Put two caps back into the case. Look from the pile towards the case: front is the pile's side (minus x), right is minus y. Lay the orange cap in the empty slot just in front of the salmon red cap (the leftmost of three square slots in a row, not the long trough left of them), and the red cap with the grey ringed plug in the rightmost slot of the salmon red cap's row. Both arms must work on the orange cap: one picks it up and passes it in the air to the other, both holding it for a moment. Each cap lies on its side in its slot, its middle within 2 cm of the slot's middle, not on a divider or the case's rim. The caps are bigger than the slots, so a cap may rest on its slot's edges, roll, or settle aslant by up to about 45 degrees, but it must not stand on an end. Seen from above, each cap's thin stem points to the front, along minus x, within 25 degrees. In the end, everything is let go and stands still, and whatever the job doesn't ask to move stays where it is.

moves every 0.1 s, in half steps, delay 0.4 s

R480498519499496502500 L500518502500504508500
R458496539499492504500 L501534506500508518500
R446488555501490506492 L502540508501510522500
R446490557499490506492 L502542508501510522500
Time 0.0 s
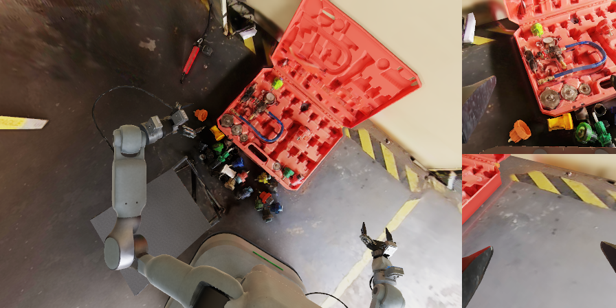C585 R657787197519558579597499477101e602723061 L465746310570557542549504413102e414704189

R444490557499490506494 L502546508499508523500
R463490540501494504500e525504517 L501528506499506515500
R462492538501494504494e529502518 L503528503501508514493
R453494545499490504494 L499538506501508520493
R443490553500488508495 L502544508499510523495
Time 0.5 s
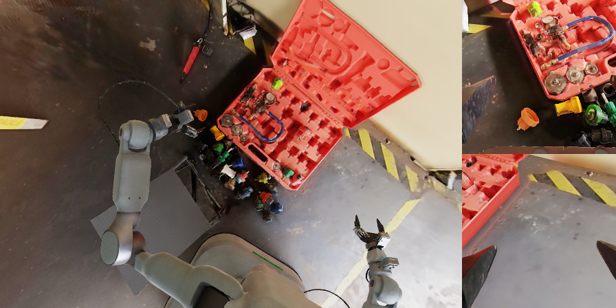C585 R645786209510560579599504484094e605726065 L465756312561570537541512410102e413700194

R462492538499492506500 L501526506499506515500
R460494537499494504494 L501528506501506514500
R448496542499492506495e528506528 L499538506501508520500
R438492550499490506500e535504535 L504542507501510522500
R463496532499492502500 L501526506501506514500
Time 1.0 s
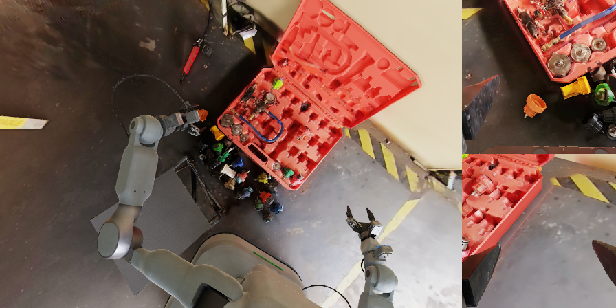C585 R635784218502561579599508491089e610729072 L466764313553578534532518407095e413696199

R458496529499492504494 L501528504499506515493
R447500534499492506494 L500536508501508520493
R435496545500490508495e524508537 L502542510501510522495
R458500529499494504500e533496525 L503528505499506515500
R461500524499494502494 L501526506499506515500
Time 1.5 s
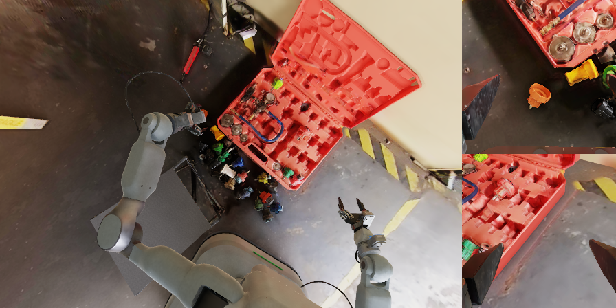C585 R624783227495562578599512497083e615731079 L466773314542585531523523406094e414693205

R443502528499492504494 L500534508500508518500
R431498536500490508500e518508541 L504542507501510520500
R456500523499492504500e531494527 L505528505499506515500
R460500520499492502500 L503526505499506515494
R444502524499492504500 L500534508500508518494
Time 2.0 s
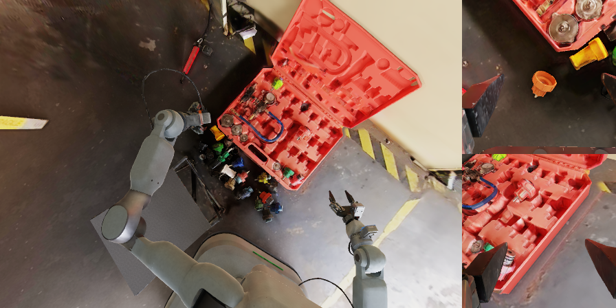C585 R610783236486561578598518503074e618732086 L466782316529591529512527404089e417694210

R429500530498490507500 L503544505499508521500
R455502519499494504500e528494530 L503528503499506513500
R455500519499494504500e536488530 L504526507501506512500
R445508518497490503500 L497534511501508520500
R426502526499490506500 L505546505499510521500
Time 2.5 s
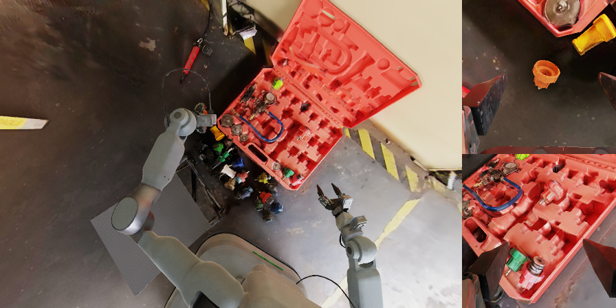C585 R596783242477561576597523510073e620734094 L466792318515595528500528404083e422698215

R453502518499494504500 L503528505501506512500
R452504516499494504500e525492535 L498526507501506514500
R444502522499492504500e532490546 L494534510501508520500
R432504523499488504500 L503544505499508521500
R455502517499492504500 L501530504499504515500
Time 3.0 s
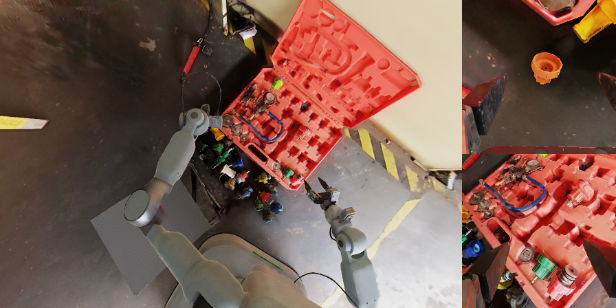C585 R583783247470560574595527516073e623735103 L467800319504596527490528404083e429704219

R481502507 L494532510500506516500
Re534478514 L489538513501510522500
Re541474517 L496542507499510521500
R504504499 L497524505499504513500
L492516508500502510500
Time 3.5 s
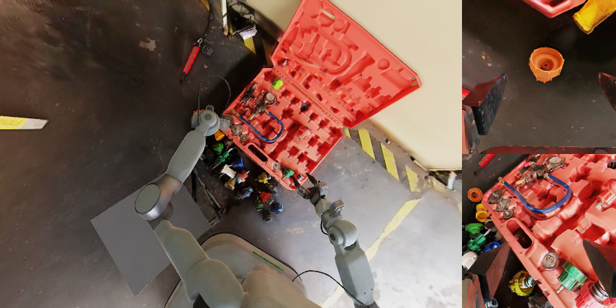C585 R572783251464560572593531521073e625735110 L465808322489595529479526406083e435708223

Re525482510 L490516509500504510500
Re532476513 L493520506500504510500
R504502499 L493516506500504508500
L495514505500502508500
L494512508500502508500
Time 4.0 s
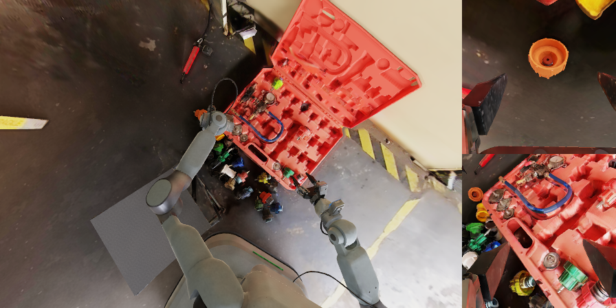C585 R571783251463559572592532521073e630732113 L464815323478593530470523407083e442711226

Re524480513 L495514505500504508500
Re529476516 L493512506499504506500
L497506503
hold
hold
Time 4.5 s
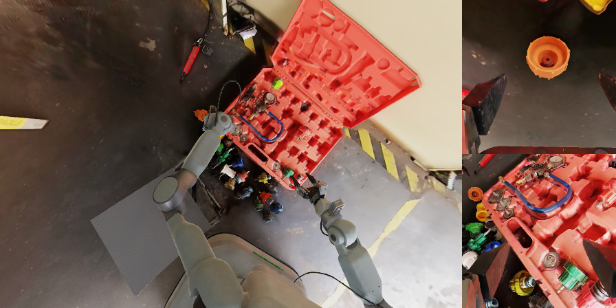C585 R571783251463559572592532521073e634729114 L462818325472591531466520408083e446713228

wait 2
L492524510501500506500
L484550520500500508500
L491542506497498505500
L479532507497496505500
L479532514499498506500
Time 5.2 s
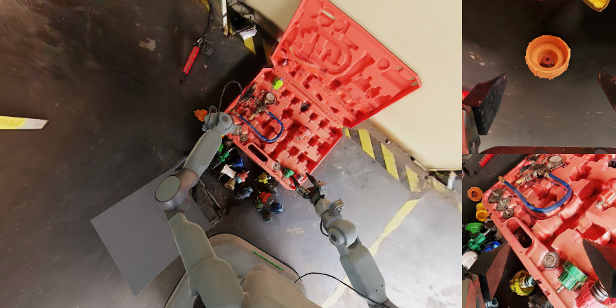C585 R571783251464560571593531521073e637726116 L461820326470590532464520409083e449714229

L486538510
L486526503
L484518504
L489518505
L495518503
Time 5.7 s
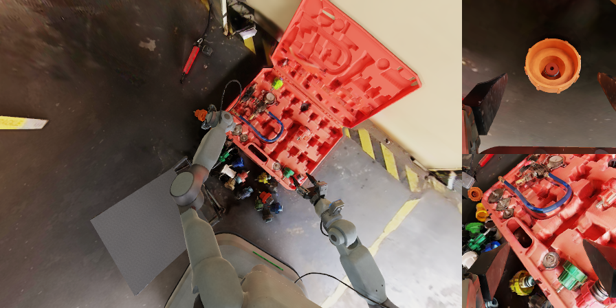C585 R571783251464560571593531521073e637726116 L459831329466589530463517409083e460718232

L493514504
L493512504
L495512503
L492514502
L494512501
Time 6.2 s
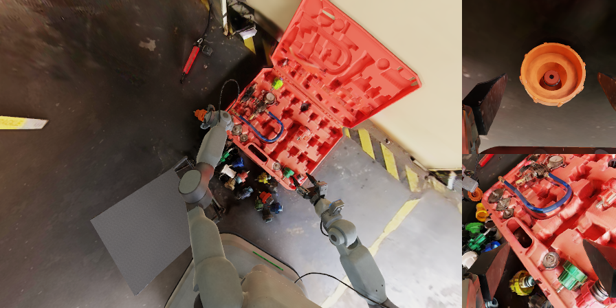C585 R571783251464560571593531521073e637726116 L457835330466589530464517408083e466719233

L496506499499498502460
L498502499499500502460
L502500500500500500460
L500500498500500500460
L500500498500500500460
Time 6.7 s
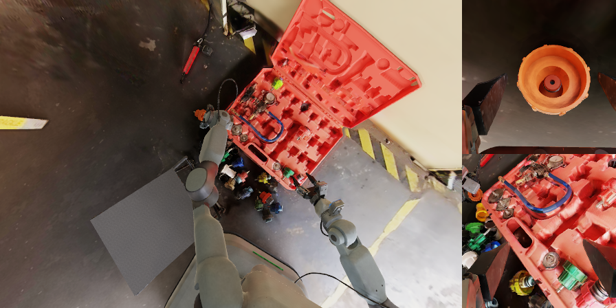C585 R571783251464560571593531521073e637726116 L456837331465589530464517408073e471719235

L500502498500500500460
hold
hold
hold
hold
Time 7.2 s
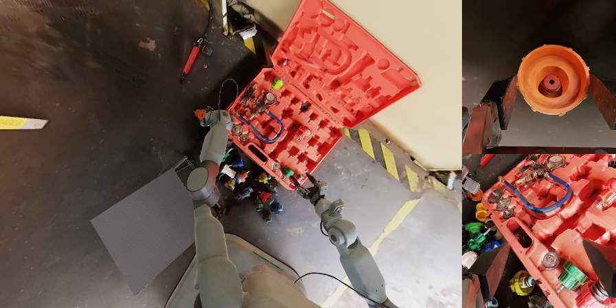C585 R571783251464560571593531521073e637726116 L456837331465589530463517408062e470718235

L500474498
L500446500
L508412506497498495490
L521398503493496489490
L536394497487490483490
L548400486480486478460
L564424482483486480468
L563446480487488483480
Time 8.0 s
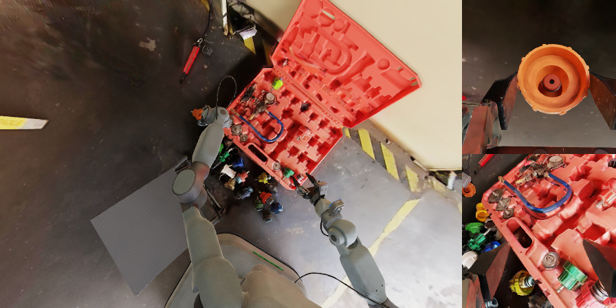C585 R571783251464560571593531521073e637726116 L455823330466591525467514406051e460715234

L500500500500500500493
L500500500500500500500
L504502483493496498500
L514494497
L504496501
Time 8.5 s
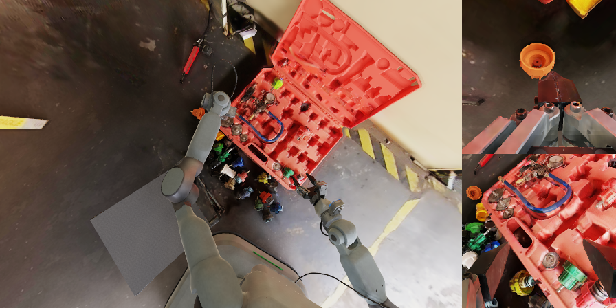C585 R571783251464560571593531521073e637726116 L464808327476596512477507403000e454709236

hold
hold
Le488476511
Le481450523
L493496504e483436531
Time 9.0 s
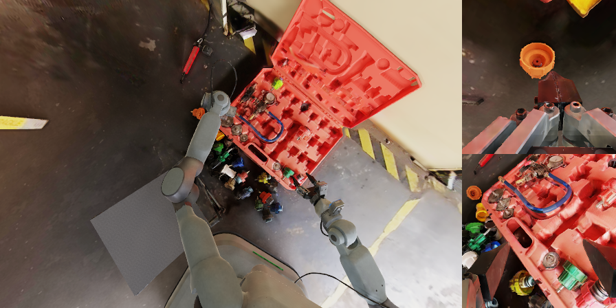C585 R571783251464560571593531521073e637726116 L464808325477597509479504402000e454707237

L493496504e492432533
L491496504501504506500e500434533
L489494505501504506500e505442528
L488496503
L492496502
hold
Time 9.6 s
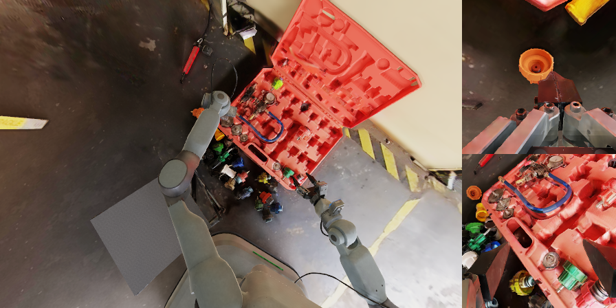C585 R571783251464560571593531521073e637726116 L466808324479597509480504402000e452696242

hold
hold
L495510503509498502540
L491522506515496502540
L487534497517496504540
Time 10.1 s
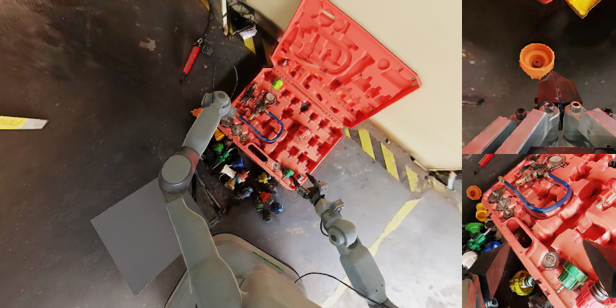C585 R571783251464560571593531521073e637726116 L465808325477597509479504402000e451691244

L489534499519496503540
L491532496517498504540
L497520497509500502529
L499516496506500501514
L497514503509498502500
L493518498509498502500
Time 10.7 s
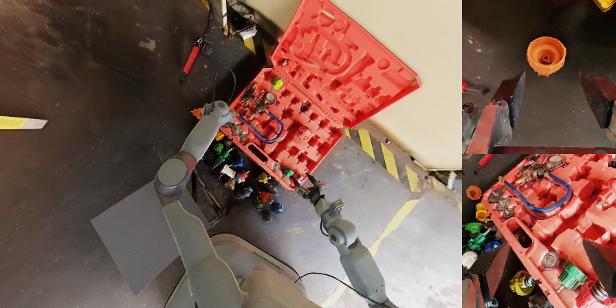C585 R571783251464560571593531521073e637726116 L461814327473593525482520404067e448693242

L498516499509498502500
L498516499509498502500
L498516499509500502500
L499514496
L501508496
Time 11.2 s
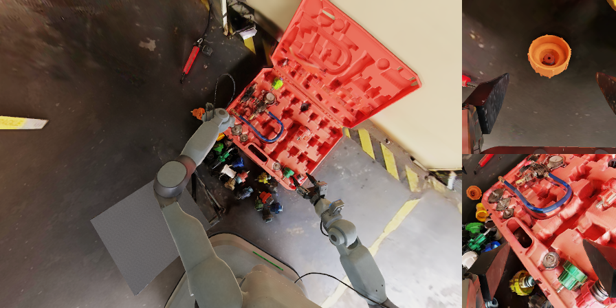C585 R571783251464560571593531521073e637726116 L460817327471590531483527405080e447696240

hold
hold
hold
hold
hold
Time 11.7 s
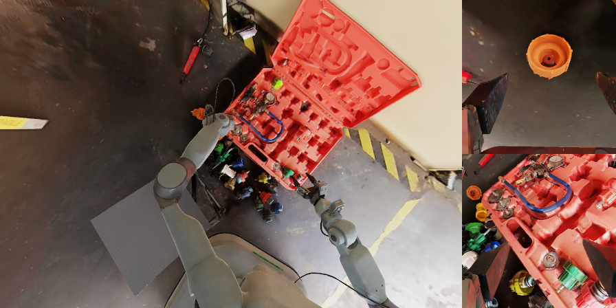C585 R571783251464560571593531521073e637726116 L460820327470589535483531406080e447698239

hold
L492524510
L484548518
L480536511
L476528512
L480530517
L484536512
L482522509
L483516508
L487516507
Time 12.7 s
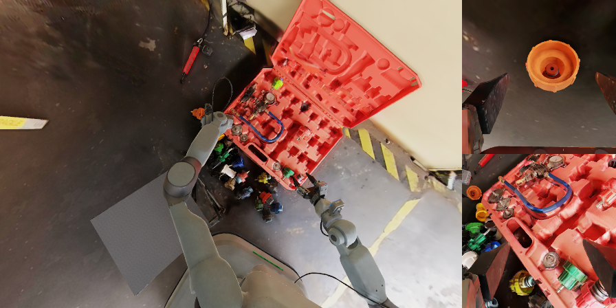C585 R571783251464560571593531521073e637726116 L458829331471589535482531407080e454703240

L489516507
L489512505
L489510505
L491512504
L491512506
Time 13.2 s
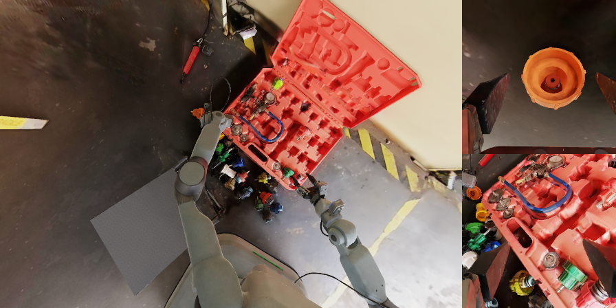C585 R571783251464560571593531521073e637726116 L456835333471589535482531406080e461708240

L491508504
L492502502500496500460
L494500501500498500460
L499500502500500500460
L500498502500500500460
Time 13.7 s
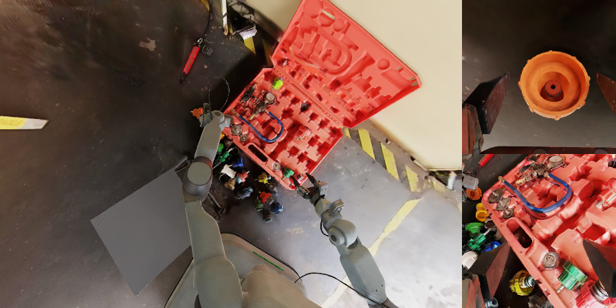C585 R571783251464560571593531521073e637726116 L454837334470589535482531406080e466711240

L500498500500500500460
L500500500500500500460
hold
hold
hold
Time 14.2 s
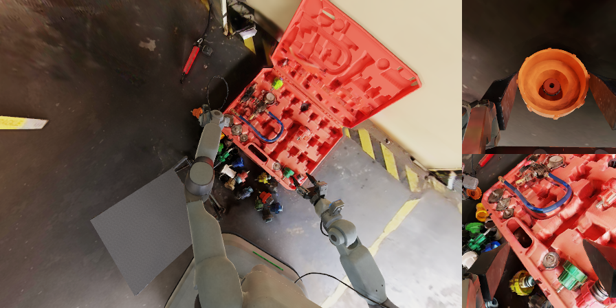C585 R571783251464560571593531521073e637726116 L454838334470589534483531406064e468711240

hold
L500486500
L500474500
L502454501
L509440502
L516416500494498491490
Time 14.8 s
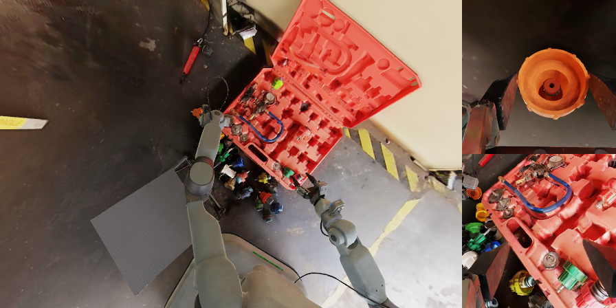C585 R571783251464560571593531521073e637726116 L454837334470589534484531406064e465710240

L522400497488496484490
L541396492485492479490
L562406476480490476490
L575434471482492478490
L568456475485492483490
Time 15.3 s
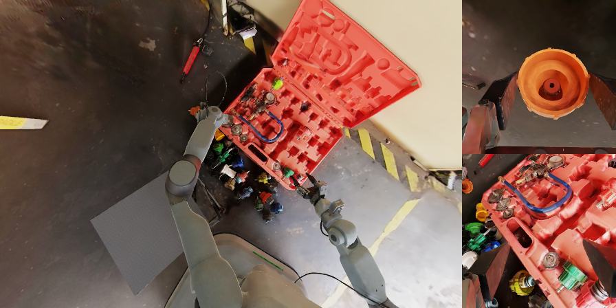C585 R571783251464560571593531521073e637726116 L453820333473592529488526404064e452700241

L564470468484492485490
L565470470486492485490
L565470470485492483490
L562472468485492483490
L562474468488492484490
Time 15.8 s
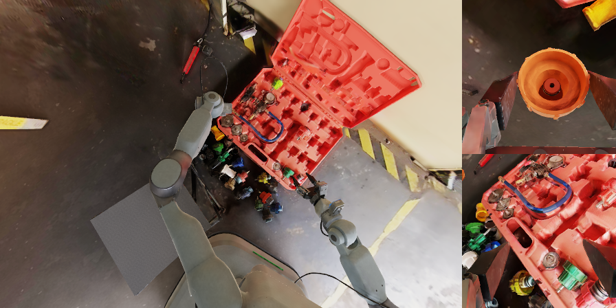C585 R571783251464560571593531521073e637726116 L468805325487599511500511401064e446690242

L566476465486492485490
L564478466486494485490
L566482467486492485490
L566486465484492483490
L568486465484492483490
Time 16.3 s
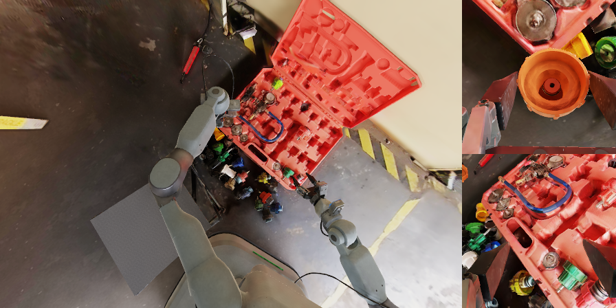C585 R571783251464560571593531521073e637726116 L484799315501600497508497400064e447689243

L562490466486492485490
L563494464486492485490
L565496461484492485490e512500507
L565494461484492485490e515498509
L558494467486492487490
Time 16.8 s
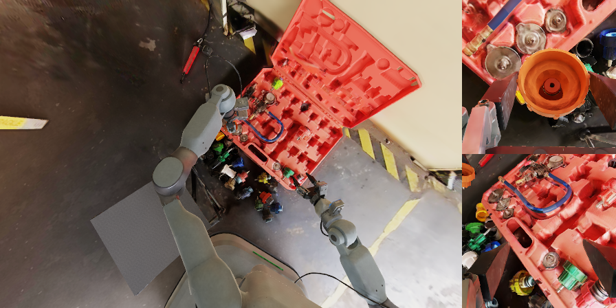C585 R571783251464560571593531521073e637726116 L500795307516597485514482403064e449690244

L559496465486492485490
L563496462484492485490
L563496462484492485490
L565496463484492485490
L563496462484492485490e514504505
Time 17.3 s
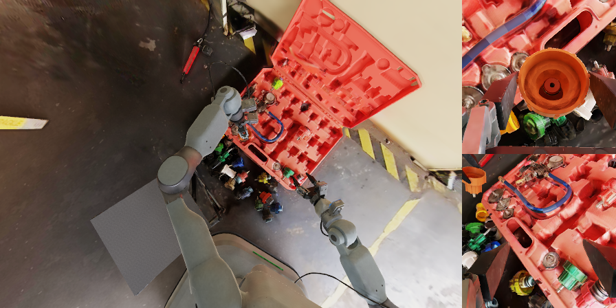C585 R571783251464560571593531521073e637726116 L517794297531591474518467407064e452692245

L563496462484492483490e514500505
L555498466486494487490
L559498463486492487490
L562496460484492485490
L562496460484492485490
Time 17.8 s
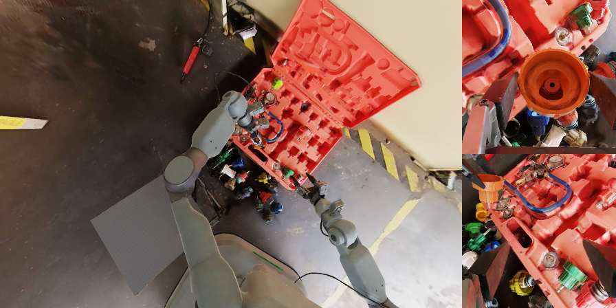C585 R571783251464560571593531521073e637726116 L534793288547581464518451415064e456696245

L565494461484492483490
L563496462484492485490e517510502
L557496465486492487490e517506504
L532500478492498494490
L526498481492498494490
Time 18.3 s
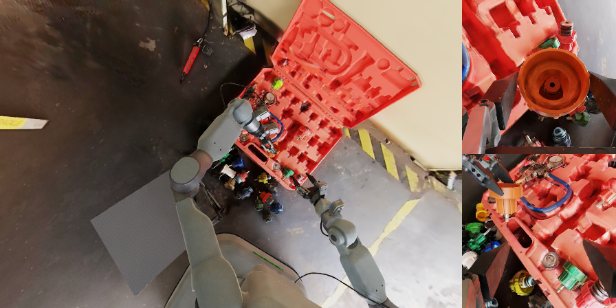C585 R571783251464560571593531521073e637726116 L550792278559568458517438424064e459700244

L530498480492496492490
L528500481492496494490
L523498486494498493490e509498504
L520496489495498495490e510492508
L511502493498498499490
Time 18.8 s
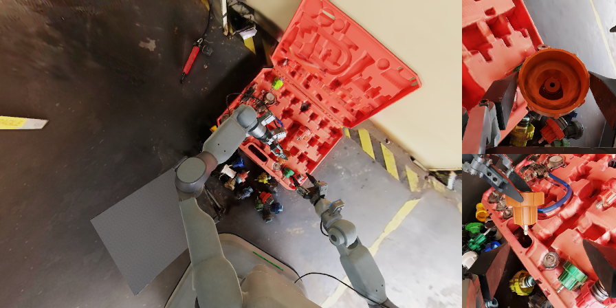C585 R571783251464560571593531521073e637726116 L561791272567559455515430430064e462702244

L513500493
L514498488497500497490
L517496487495500495490
L514498490495498495490
L507498496e504490507
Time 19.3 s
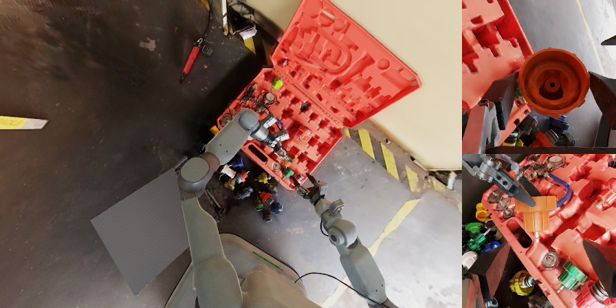C585 R571783251464560571593531521073e637726116 L565791270570555455514427433064e464703244

Le502486508
L496502501
hold
hold
hold
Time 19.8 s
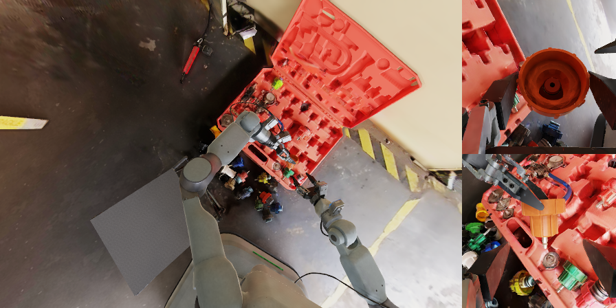C585 R571783251464560571593531521073e636727117 L568790268572551454512424436064e465703244

R490516519
R480534536496498501500
R482526527
R490524525e501496539
R486528526e500496543
R484526529498498499500
R490520517
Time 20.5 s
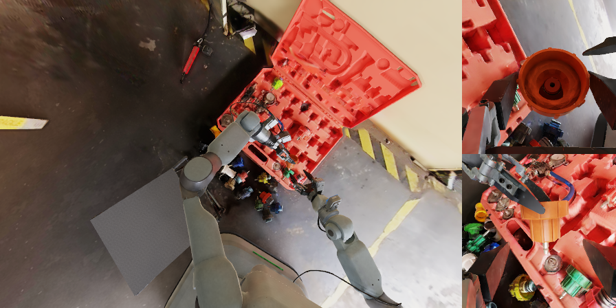C585 R569787256463560570592532522073e635728121 L568791268572551454512425436064e465703245

R491514515
R489514513
R489512515e502494524
R493510512e506490523
R497510511
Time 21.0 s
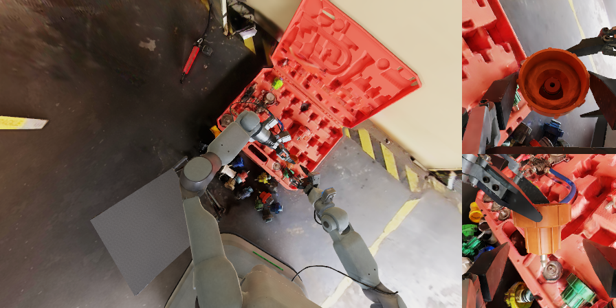C585 R567792261463562569592532521073e634728129 L568791268572551454512425436064e465703245

R492510510
R490508511
R492506510
R495502505500500500460
R499500502500500500460e506494507
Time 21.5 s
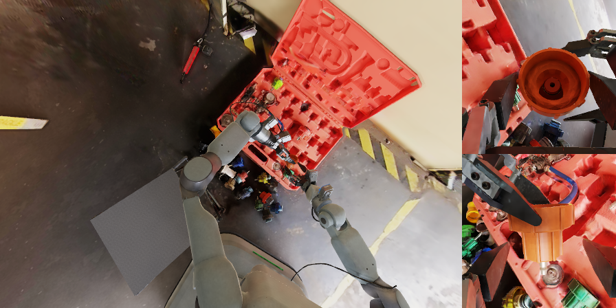C585 R565795264463562569592532521073e633728132 L568791268572551454512425436064e465703245

R496500501500498500460e506494507
R502500501501500498460
R504500501502500500460
R502500501500500500460
hold
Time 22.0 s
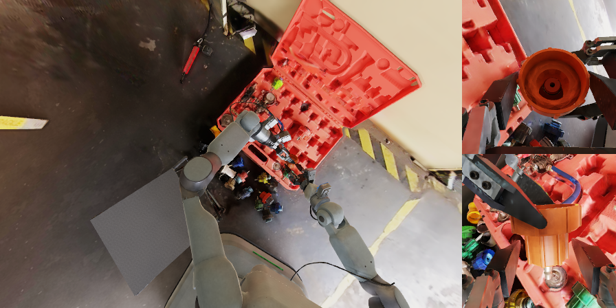C585 R564795265462562569592532522052e633728134 L568790268572551454512425435064e465703245

hold
R502502501
R502502501
hold
hold
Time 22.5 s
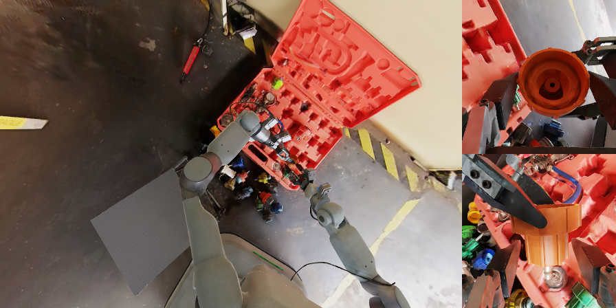C585 R564795264462561569592532522052e633728134 L568791268572551454512425435064e465702245

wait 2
L500498498500500500522
L500498498500500500522
L500498500500500500519
R499496502 L497502505500500502506
R498496500 L497502505
R498496500 L498502507
R496498501 L498502507
R496498501 L476486520
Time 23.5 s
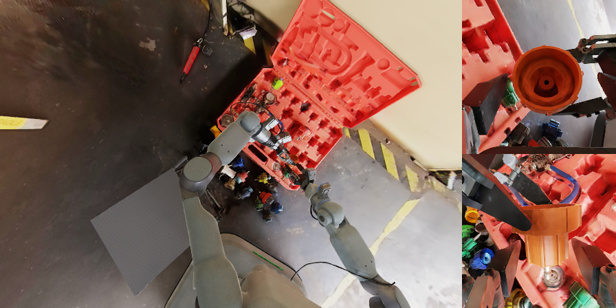C585 R564796265462562569592532522052e633728134 L568790267572551453512424436084e465702245

R496498499 L457472533
R496498499 L441464545508506500500
R496498499 L443464543512514499500
R496498499 L445464544514518499500
R501504506498506500490 L436472532516520498500e500458518
R509512512497512503490e494502510 L428482518516520498500e487458514
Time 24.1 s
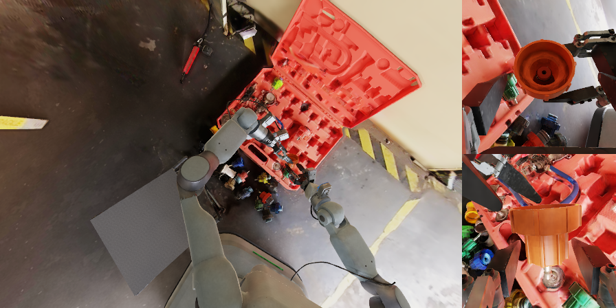C585 R564796265463562569592532522052e633728135 L561786271571552452510425435084e463699246

R507516513495512505490e493502512 L430490509515520501500
R516524517493516504490 L447508484514520499500
R518524522493520504490 L463522460516520496500
R520526524493522504490 L466532445514522499500
R522530521491522506490 L474534438512524499500
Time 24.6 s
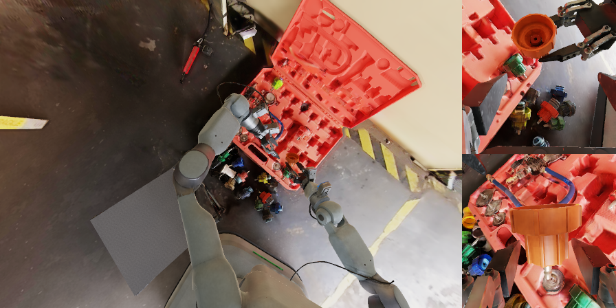C585 R566798267466563570593534515052e631729136 L546779275562556445495433426084e461691249

R520530522491524506490 L485536438514524497500
R522530521491524504490 L487538437514522497500
R517530520491522506490 L491538438514522497495e489488499
R520532522491522506490 L497538439514522497495e497488503
R521534519491522506490 L499536438514522499500
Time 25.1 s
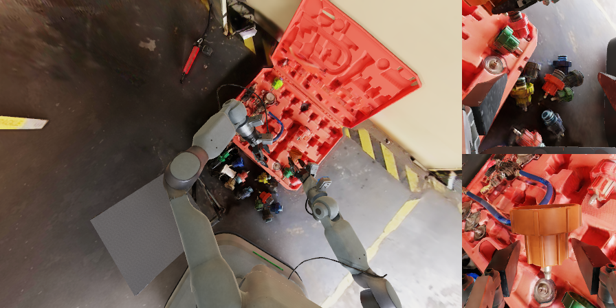C585 R571804273477567571593537495052e625732139 L539786263552562441477444421084e456689247

R518536516491522506490 L502536440514522499500
R518540514491524504490 L506538441514524497500
R515540513489524505490 L506540441512524497500
R511544510491520506490e476500529 L507548445512522497500
R512548507493518506490e480498528 L507554453514522497500
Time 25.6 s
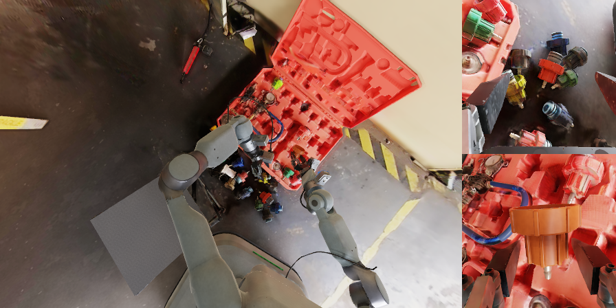C585 R576811278487571569588541474052e617735144 L538796247541568440461454420079e454688247

R514550505492516502490 L506552457512520497500
R505532503494510501490 L506530474508512498500
R502512501 L502528485506510499500
R506502501 L502532493508510498500
Re515490509 L504534493508510498500
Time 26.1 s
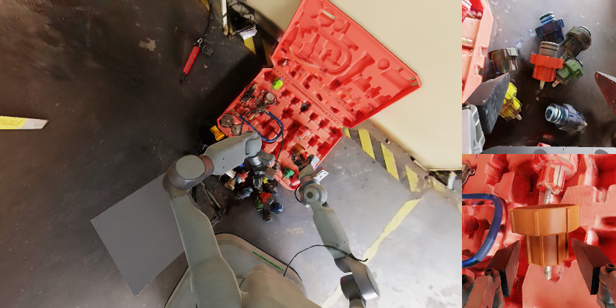C585 R578821281496575566580542457052e611737149 L539808234531574441444464426079e457691247

Re517488510 L501528498506508499500
R504500501 L502522500504506499500
R501504498 L500520500504504499500
R501504498 L500518502504502499500
L500516500504504499500
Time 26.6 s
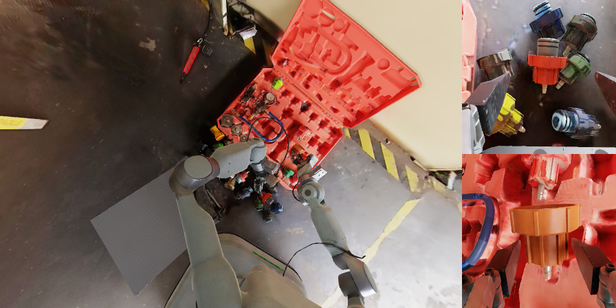C585 R578822281497576565578542455052e609736151 L541815230526577441436468430079e461694248

L500516500504504499500
Re514490507 L500516502504502499500
Re514490507 L499510504
R504500501 L499504504
L499502506
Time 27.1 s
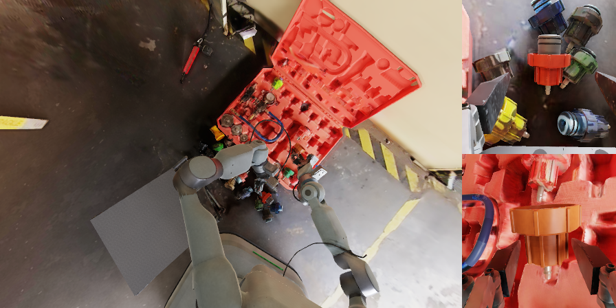C585 R579823281497576565579542455052e611735152 L541819229524578442433470432079e464696248

L499502506
L499502506
L499502506
L499502506
L499502504
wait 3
R496504499
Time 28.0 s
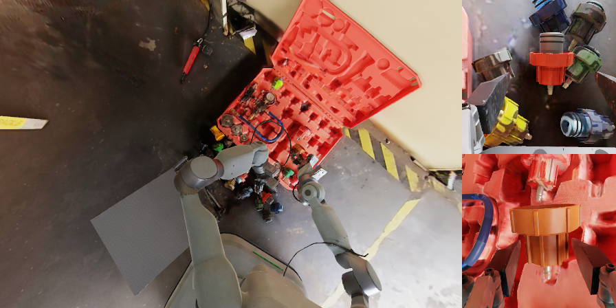C585 R579823281497576565579542455052e612734153 L541820229524578443433471432079e465696248

R493510498
R489512499496500501490
R487510499
R487508499
R489510499499500502490e503494512
R487512499e501492514
R492506502
R494508501
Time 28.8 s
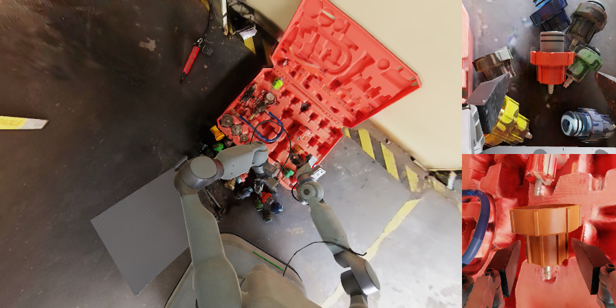C585 R578825281497577564578541454052e611734154 L541820229524579443433471432079e464696248

R494508501
R496508501
R496508501
R494506499
R494506499e505492511
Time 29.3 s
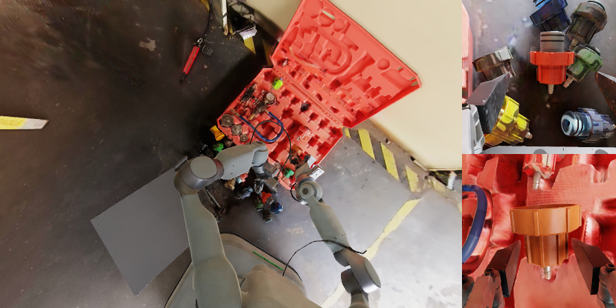C585 R576828281496577563578542454052e611733156 L541820229524579443433471432079e464696248

R496504499e505492511
hold
hold
hold
R498502499498500500514 L502522485
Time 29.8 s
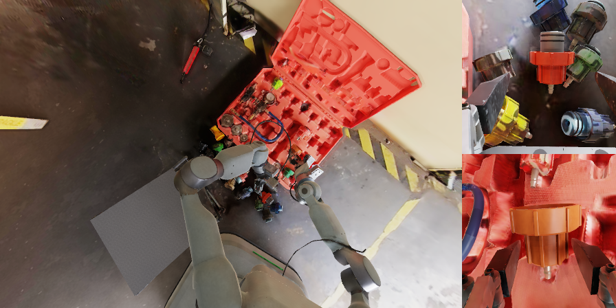C585 R576829281496577563578542454052e611733157 L541820229524579443433471432079e465696248

R498502499498500500512 L506544468
R499478488498500500510 L509554452
R499454478 L509554454
R499436469 L509540469
R493432465 L505528478
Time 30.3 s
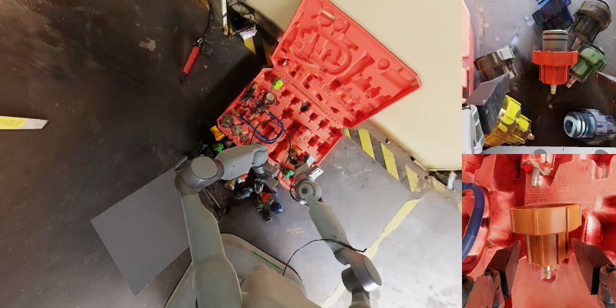C585 R576829281496578563578542453060e613732156 L542824227525579444433472431079e466698247

R494436467 L505520488
R505444462 L505516486
R517452453 L505514486
R523458451 L505514488
R525464453 L504508491500500500460
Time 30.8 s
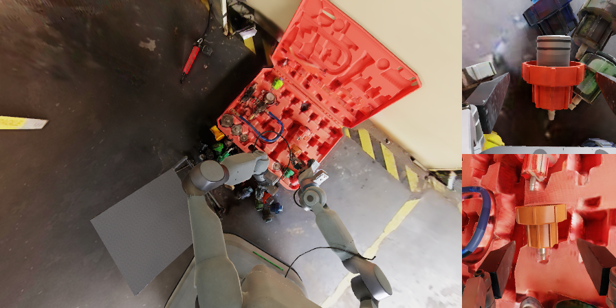C585 R579817273497578562578541453062e621731148 L544834220524579443433472432079e470705245

R529470452 L501502496500500500460
R537478450 L500500498500500500460
R535478448 L500500498500500502460
R535476448 L501500496500500500460
R535476450 L501500496500500500460
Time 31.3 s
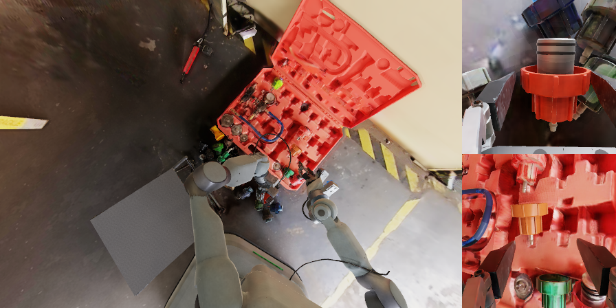C585 R586808262496578563578541453062e631728137 L544836218525579443433472431066e471706244

R535476450e524484438
R537476448e521482435
R535478450
R536476452
R535476450
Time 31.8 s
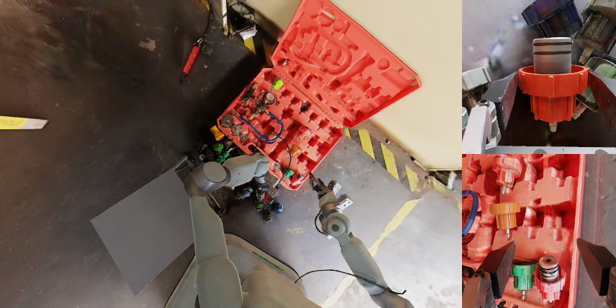C585 R598803248496578562578541453062e641722122 L544836219525579444433472431064e471706244

R536478452
R518486471
R513488478
R513488478
R519490477
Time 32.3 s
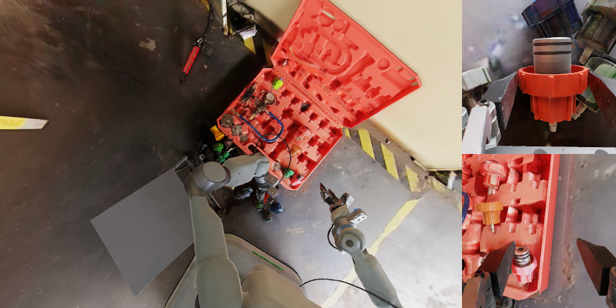C585 R609798235496578562578541453062e647715109 L544836218524579444433472431064e471706244

R510490481e500490475
R506492484e499494478
R507492488
R508492490
R506494490
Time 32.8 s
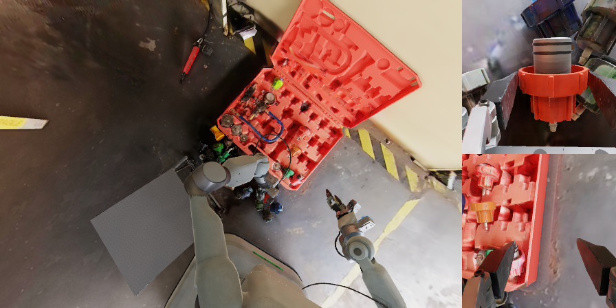C585 R613796229496578562578542453062e649710103 L544836218524579444433472431064e471706244

R505494488
R504496491
R501496496
R498498499
R496498501
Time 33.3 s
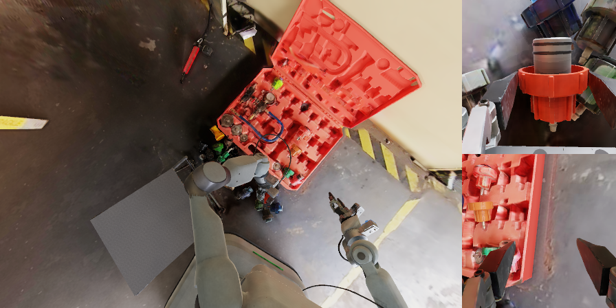C585 R615795227496578563578542453062e650708099 L544836218524579444433472431064e471706244

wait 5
L500472500
L500442500
L506408507500492498490
L512392507501484496490
L532400523503472495490
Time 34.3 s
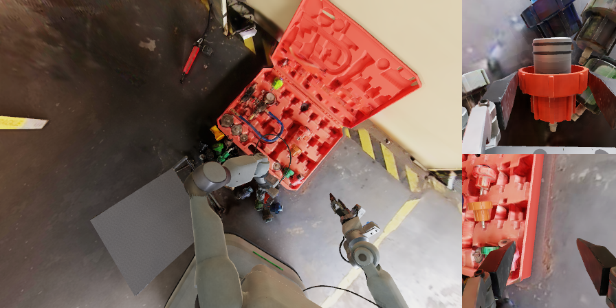C585 R616794226496578563578542453062e650707098 L544835217524579444433471431064e469704244

L554410534502466493490
L563442546502468493490
L560472551503472495490
L553488549501474498490
L552496551501474498490
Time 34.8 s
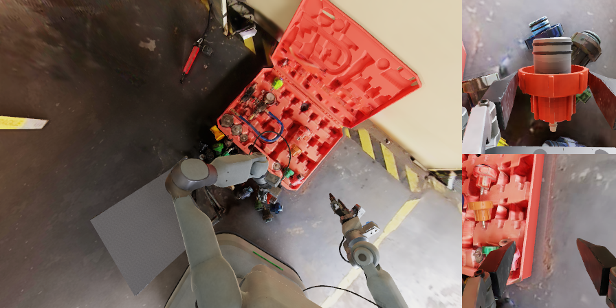C585 R615794226496578563578542453062e650707098 L548813222535579450447472420064e457695246

L555500556503472497490
L552500553503474497490
L550500552501474498490
L553502555501474498490
L553502555503474497490
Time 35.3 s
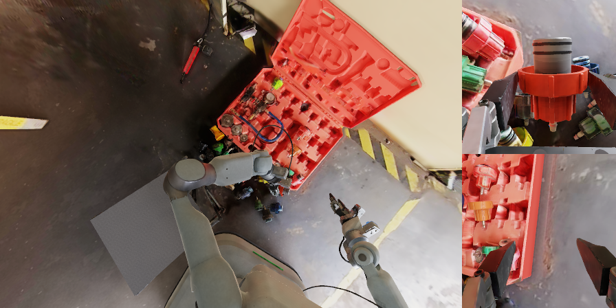C585 R615794226496578563578542453062e650707098 L562809234548579462468475409064e457695245

L553500555503474497490e514528490
L552500553501472498490e516530490
L552498553501472496490
L550500553501474498490
L551502557501472498490
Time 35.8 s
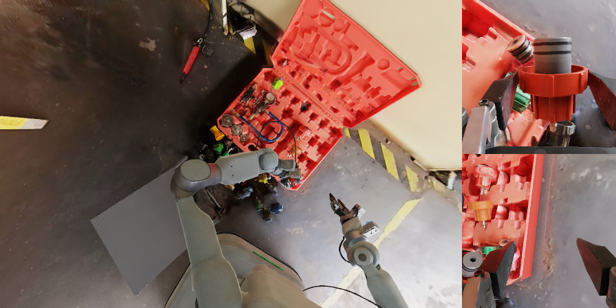C585 R615794226496578563578542453062e650707098 L575810246557578475489477403064e461700245

L552498553503474497490
L550500553503474497490
L553500555501472498490
L550500553501474498490
L548502554501474498490
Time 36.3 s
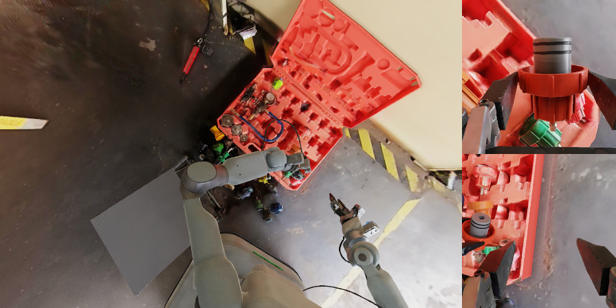C585 R615794226496578563578542453062e650707098 L589810258563577490512478403064e467706243

L549504558501472498490
L548506554501474498490
L546512554501474498490
L547518556501472498490
L541520550501474498490
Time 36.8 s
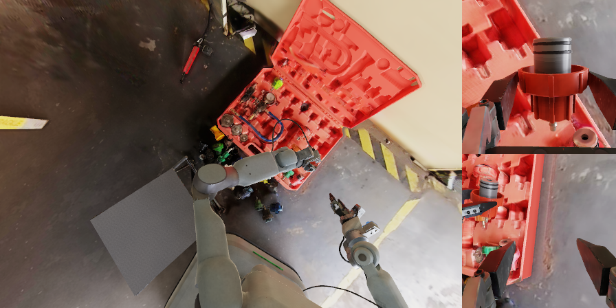C585 R615794226496578563578542453062e650707098 L602811270565576506534478408064e477713241

L523514534502482500490
L514518530502486500490
L515520527502488500490e534504496
L514520523500490500490e534504496
L510516524502492500490
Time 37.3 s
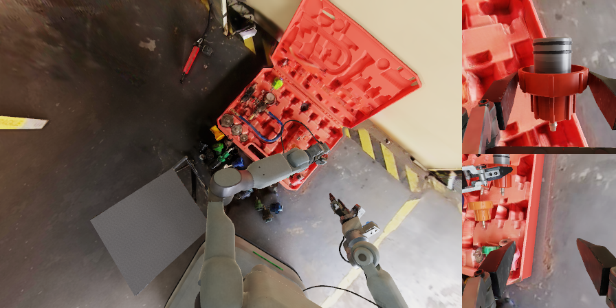C585 R615794226496578563578542453062e650707098 L613815280563575520551479417064e489719237

L508512525502492500490
L506512517502494500490
L506508517502494500490
L504508517500494500490
L506508517500494500490
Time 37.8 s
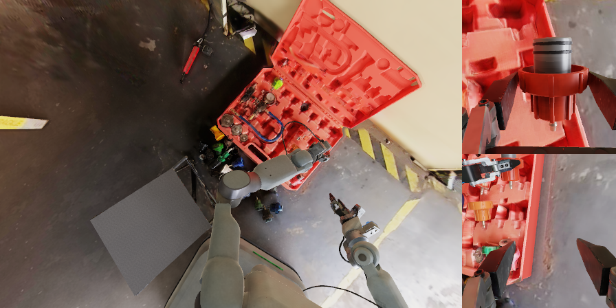C585 R615794226496578563578542453062e650707098 L617820284562574525557479421064e496720235

L506506515501494498490
L503500512
L498500509
L498498509
L500496508
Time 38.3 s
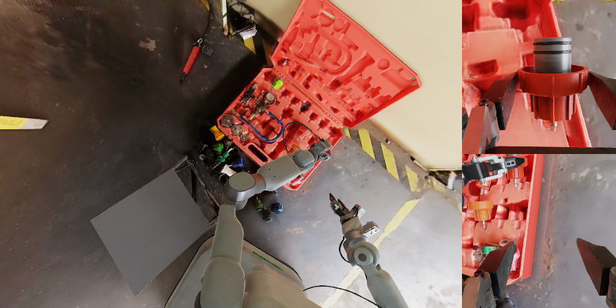C585 R615794226496578563578542453062e650707098 L619822286561574527560479423064e500721233

L501496506
L501496506
L501496506
L499498504
hold
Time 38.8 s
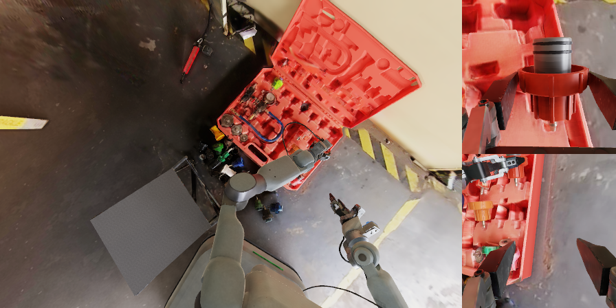C585 R615794226496578563578542453062e650707098 L619822287562574528561479423064e501722233

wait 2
L500506500
L500512502
L500514500
L500516498
L500518498
L500518498
L498518499
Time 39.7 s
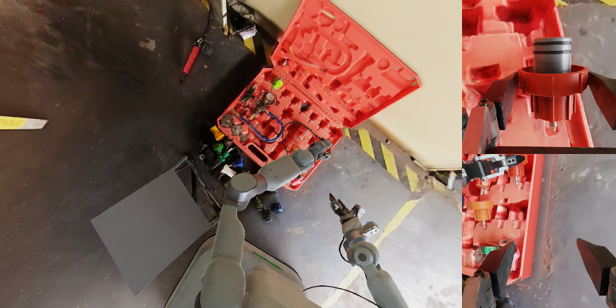C585 R615794226496578563578542453062e650707098 L619823287562573529561478423064e502722232

L496518499
L498518499
L498514499
L498512499
L497510497
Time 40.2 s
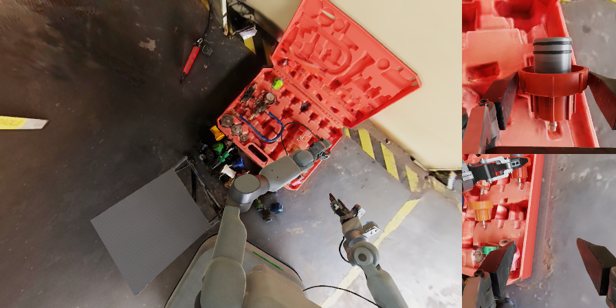C585 R615794226496578563578542453062e650707098 L620826288562573529561478423064e504722231

L497510497
L499508496
L500506498
L498504499
L498504499
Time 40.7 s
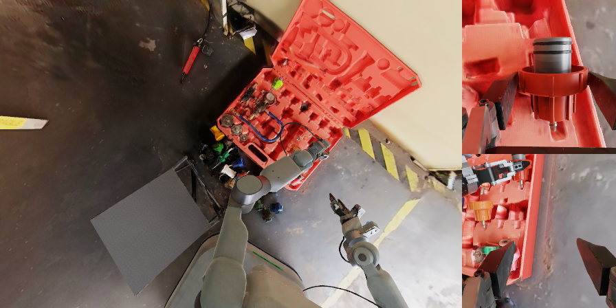C585 R615794226496578563578542453062e650707098 L619829288562573529561479424064e506723230

L498502499
L498502499
L498504499
L498504499
L498502499
L498502499
L498502499
L498504499
L498504499
L498502499
L498502499
L498504499
L498504499
L498504499
L498502499
L498502499
L498502499
L498502499
L498502499
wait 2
L498502500499498502514
L498502500499498502513
L500502500500500500511
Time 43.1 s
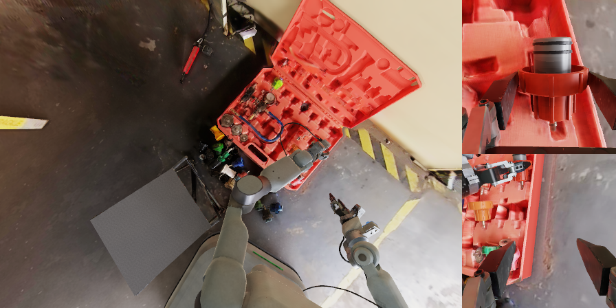C585 R615794226496578563578542453062e650707098 L619829287562573528561479423064e507723230

hold
hold
hold
hold
L493478496
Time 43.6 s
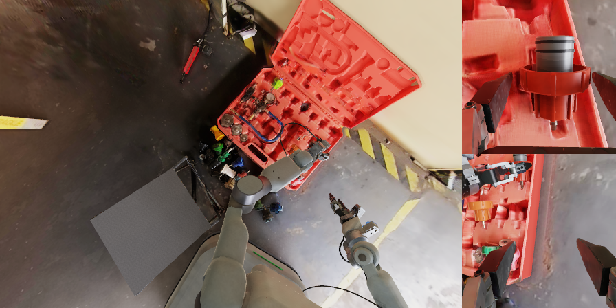C585 R615794226496578563578542453062e650707098 L619829287561574529561479424075e505723231

L484458492
L478430487
L480414476
L481404472
L479404472
L493440481
L505474488
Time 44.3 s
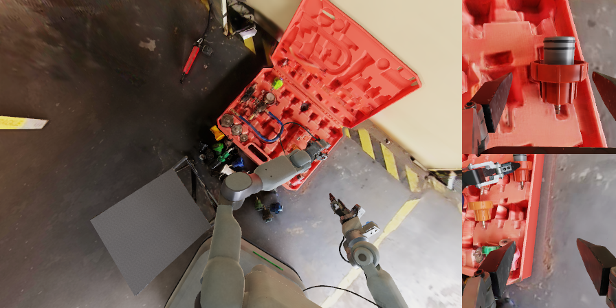C585 R615794226496578563578542453062e650707098 L613819287560575529562480424075e494721234

L505496495
hold
hold
hold
hold
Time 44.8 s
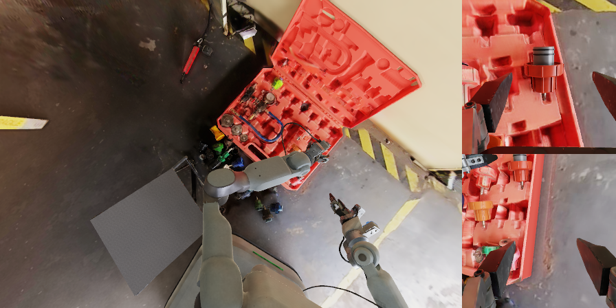C585 R615794226496578563578542453062e650707098 L610807283561574529561479424075e483718237

hold
hold
hold
hold
hold
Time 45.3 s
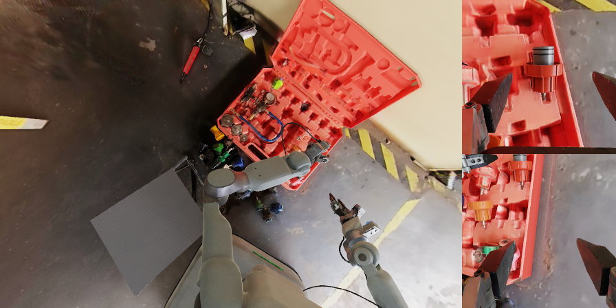C585 R615794226496578563578542453062e650707098 L610807283561574528561479424075e483718237

hold
hold
hold
hold
hold
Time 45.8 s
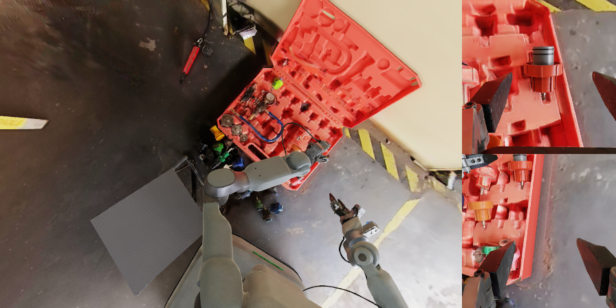C585 R615794226496578563578542453062e650707098 L610807283561574528561479424075e483718237

done
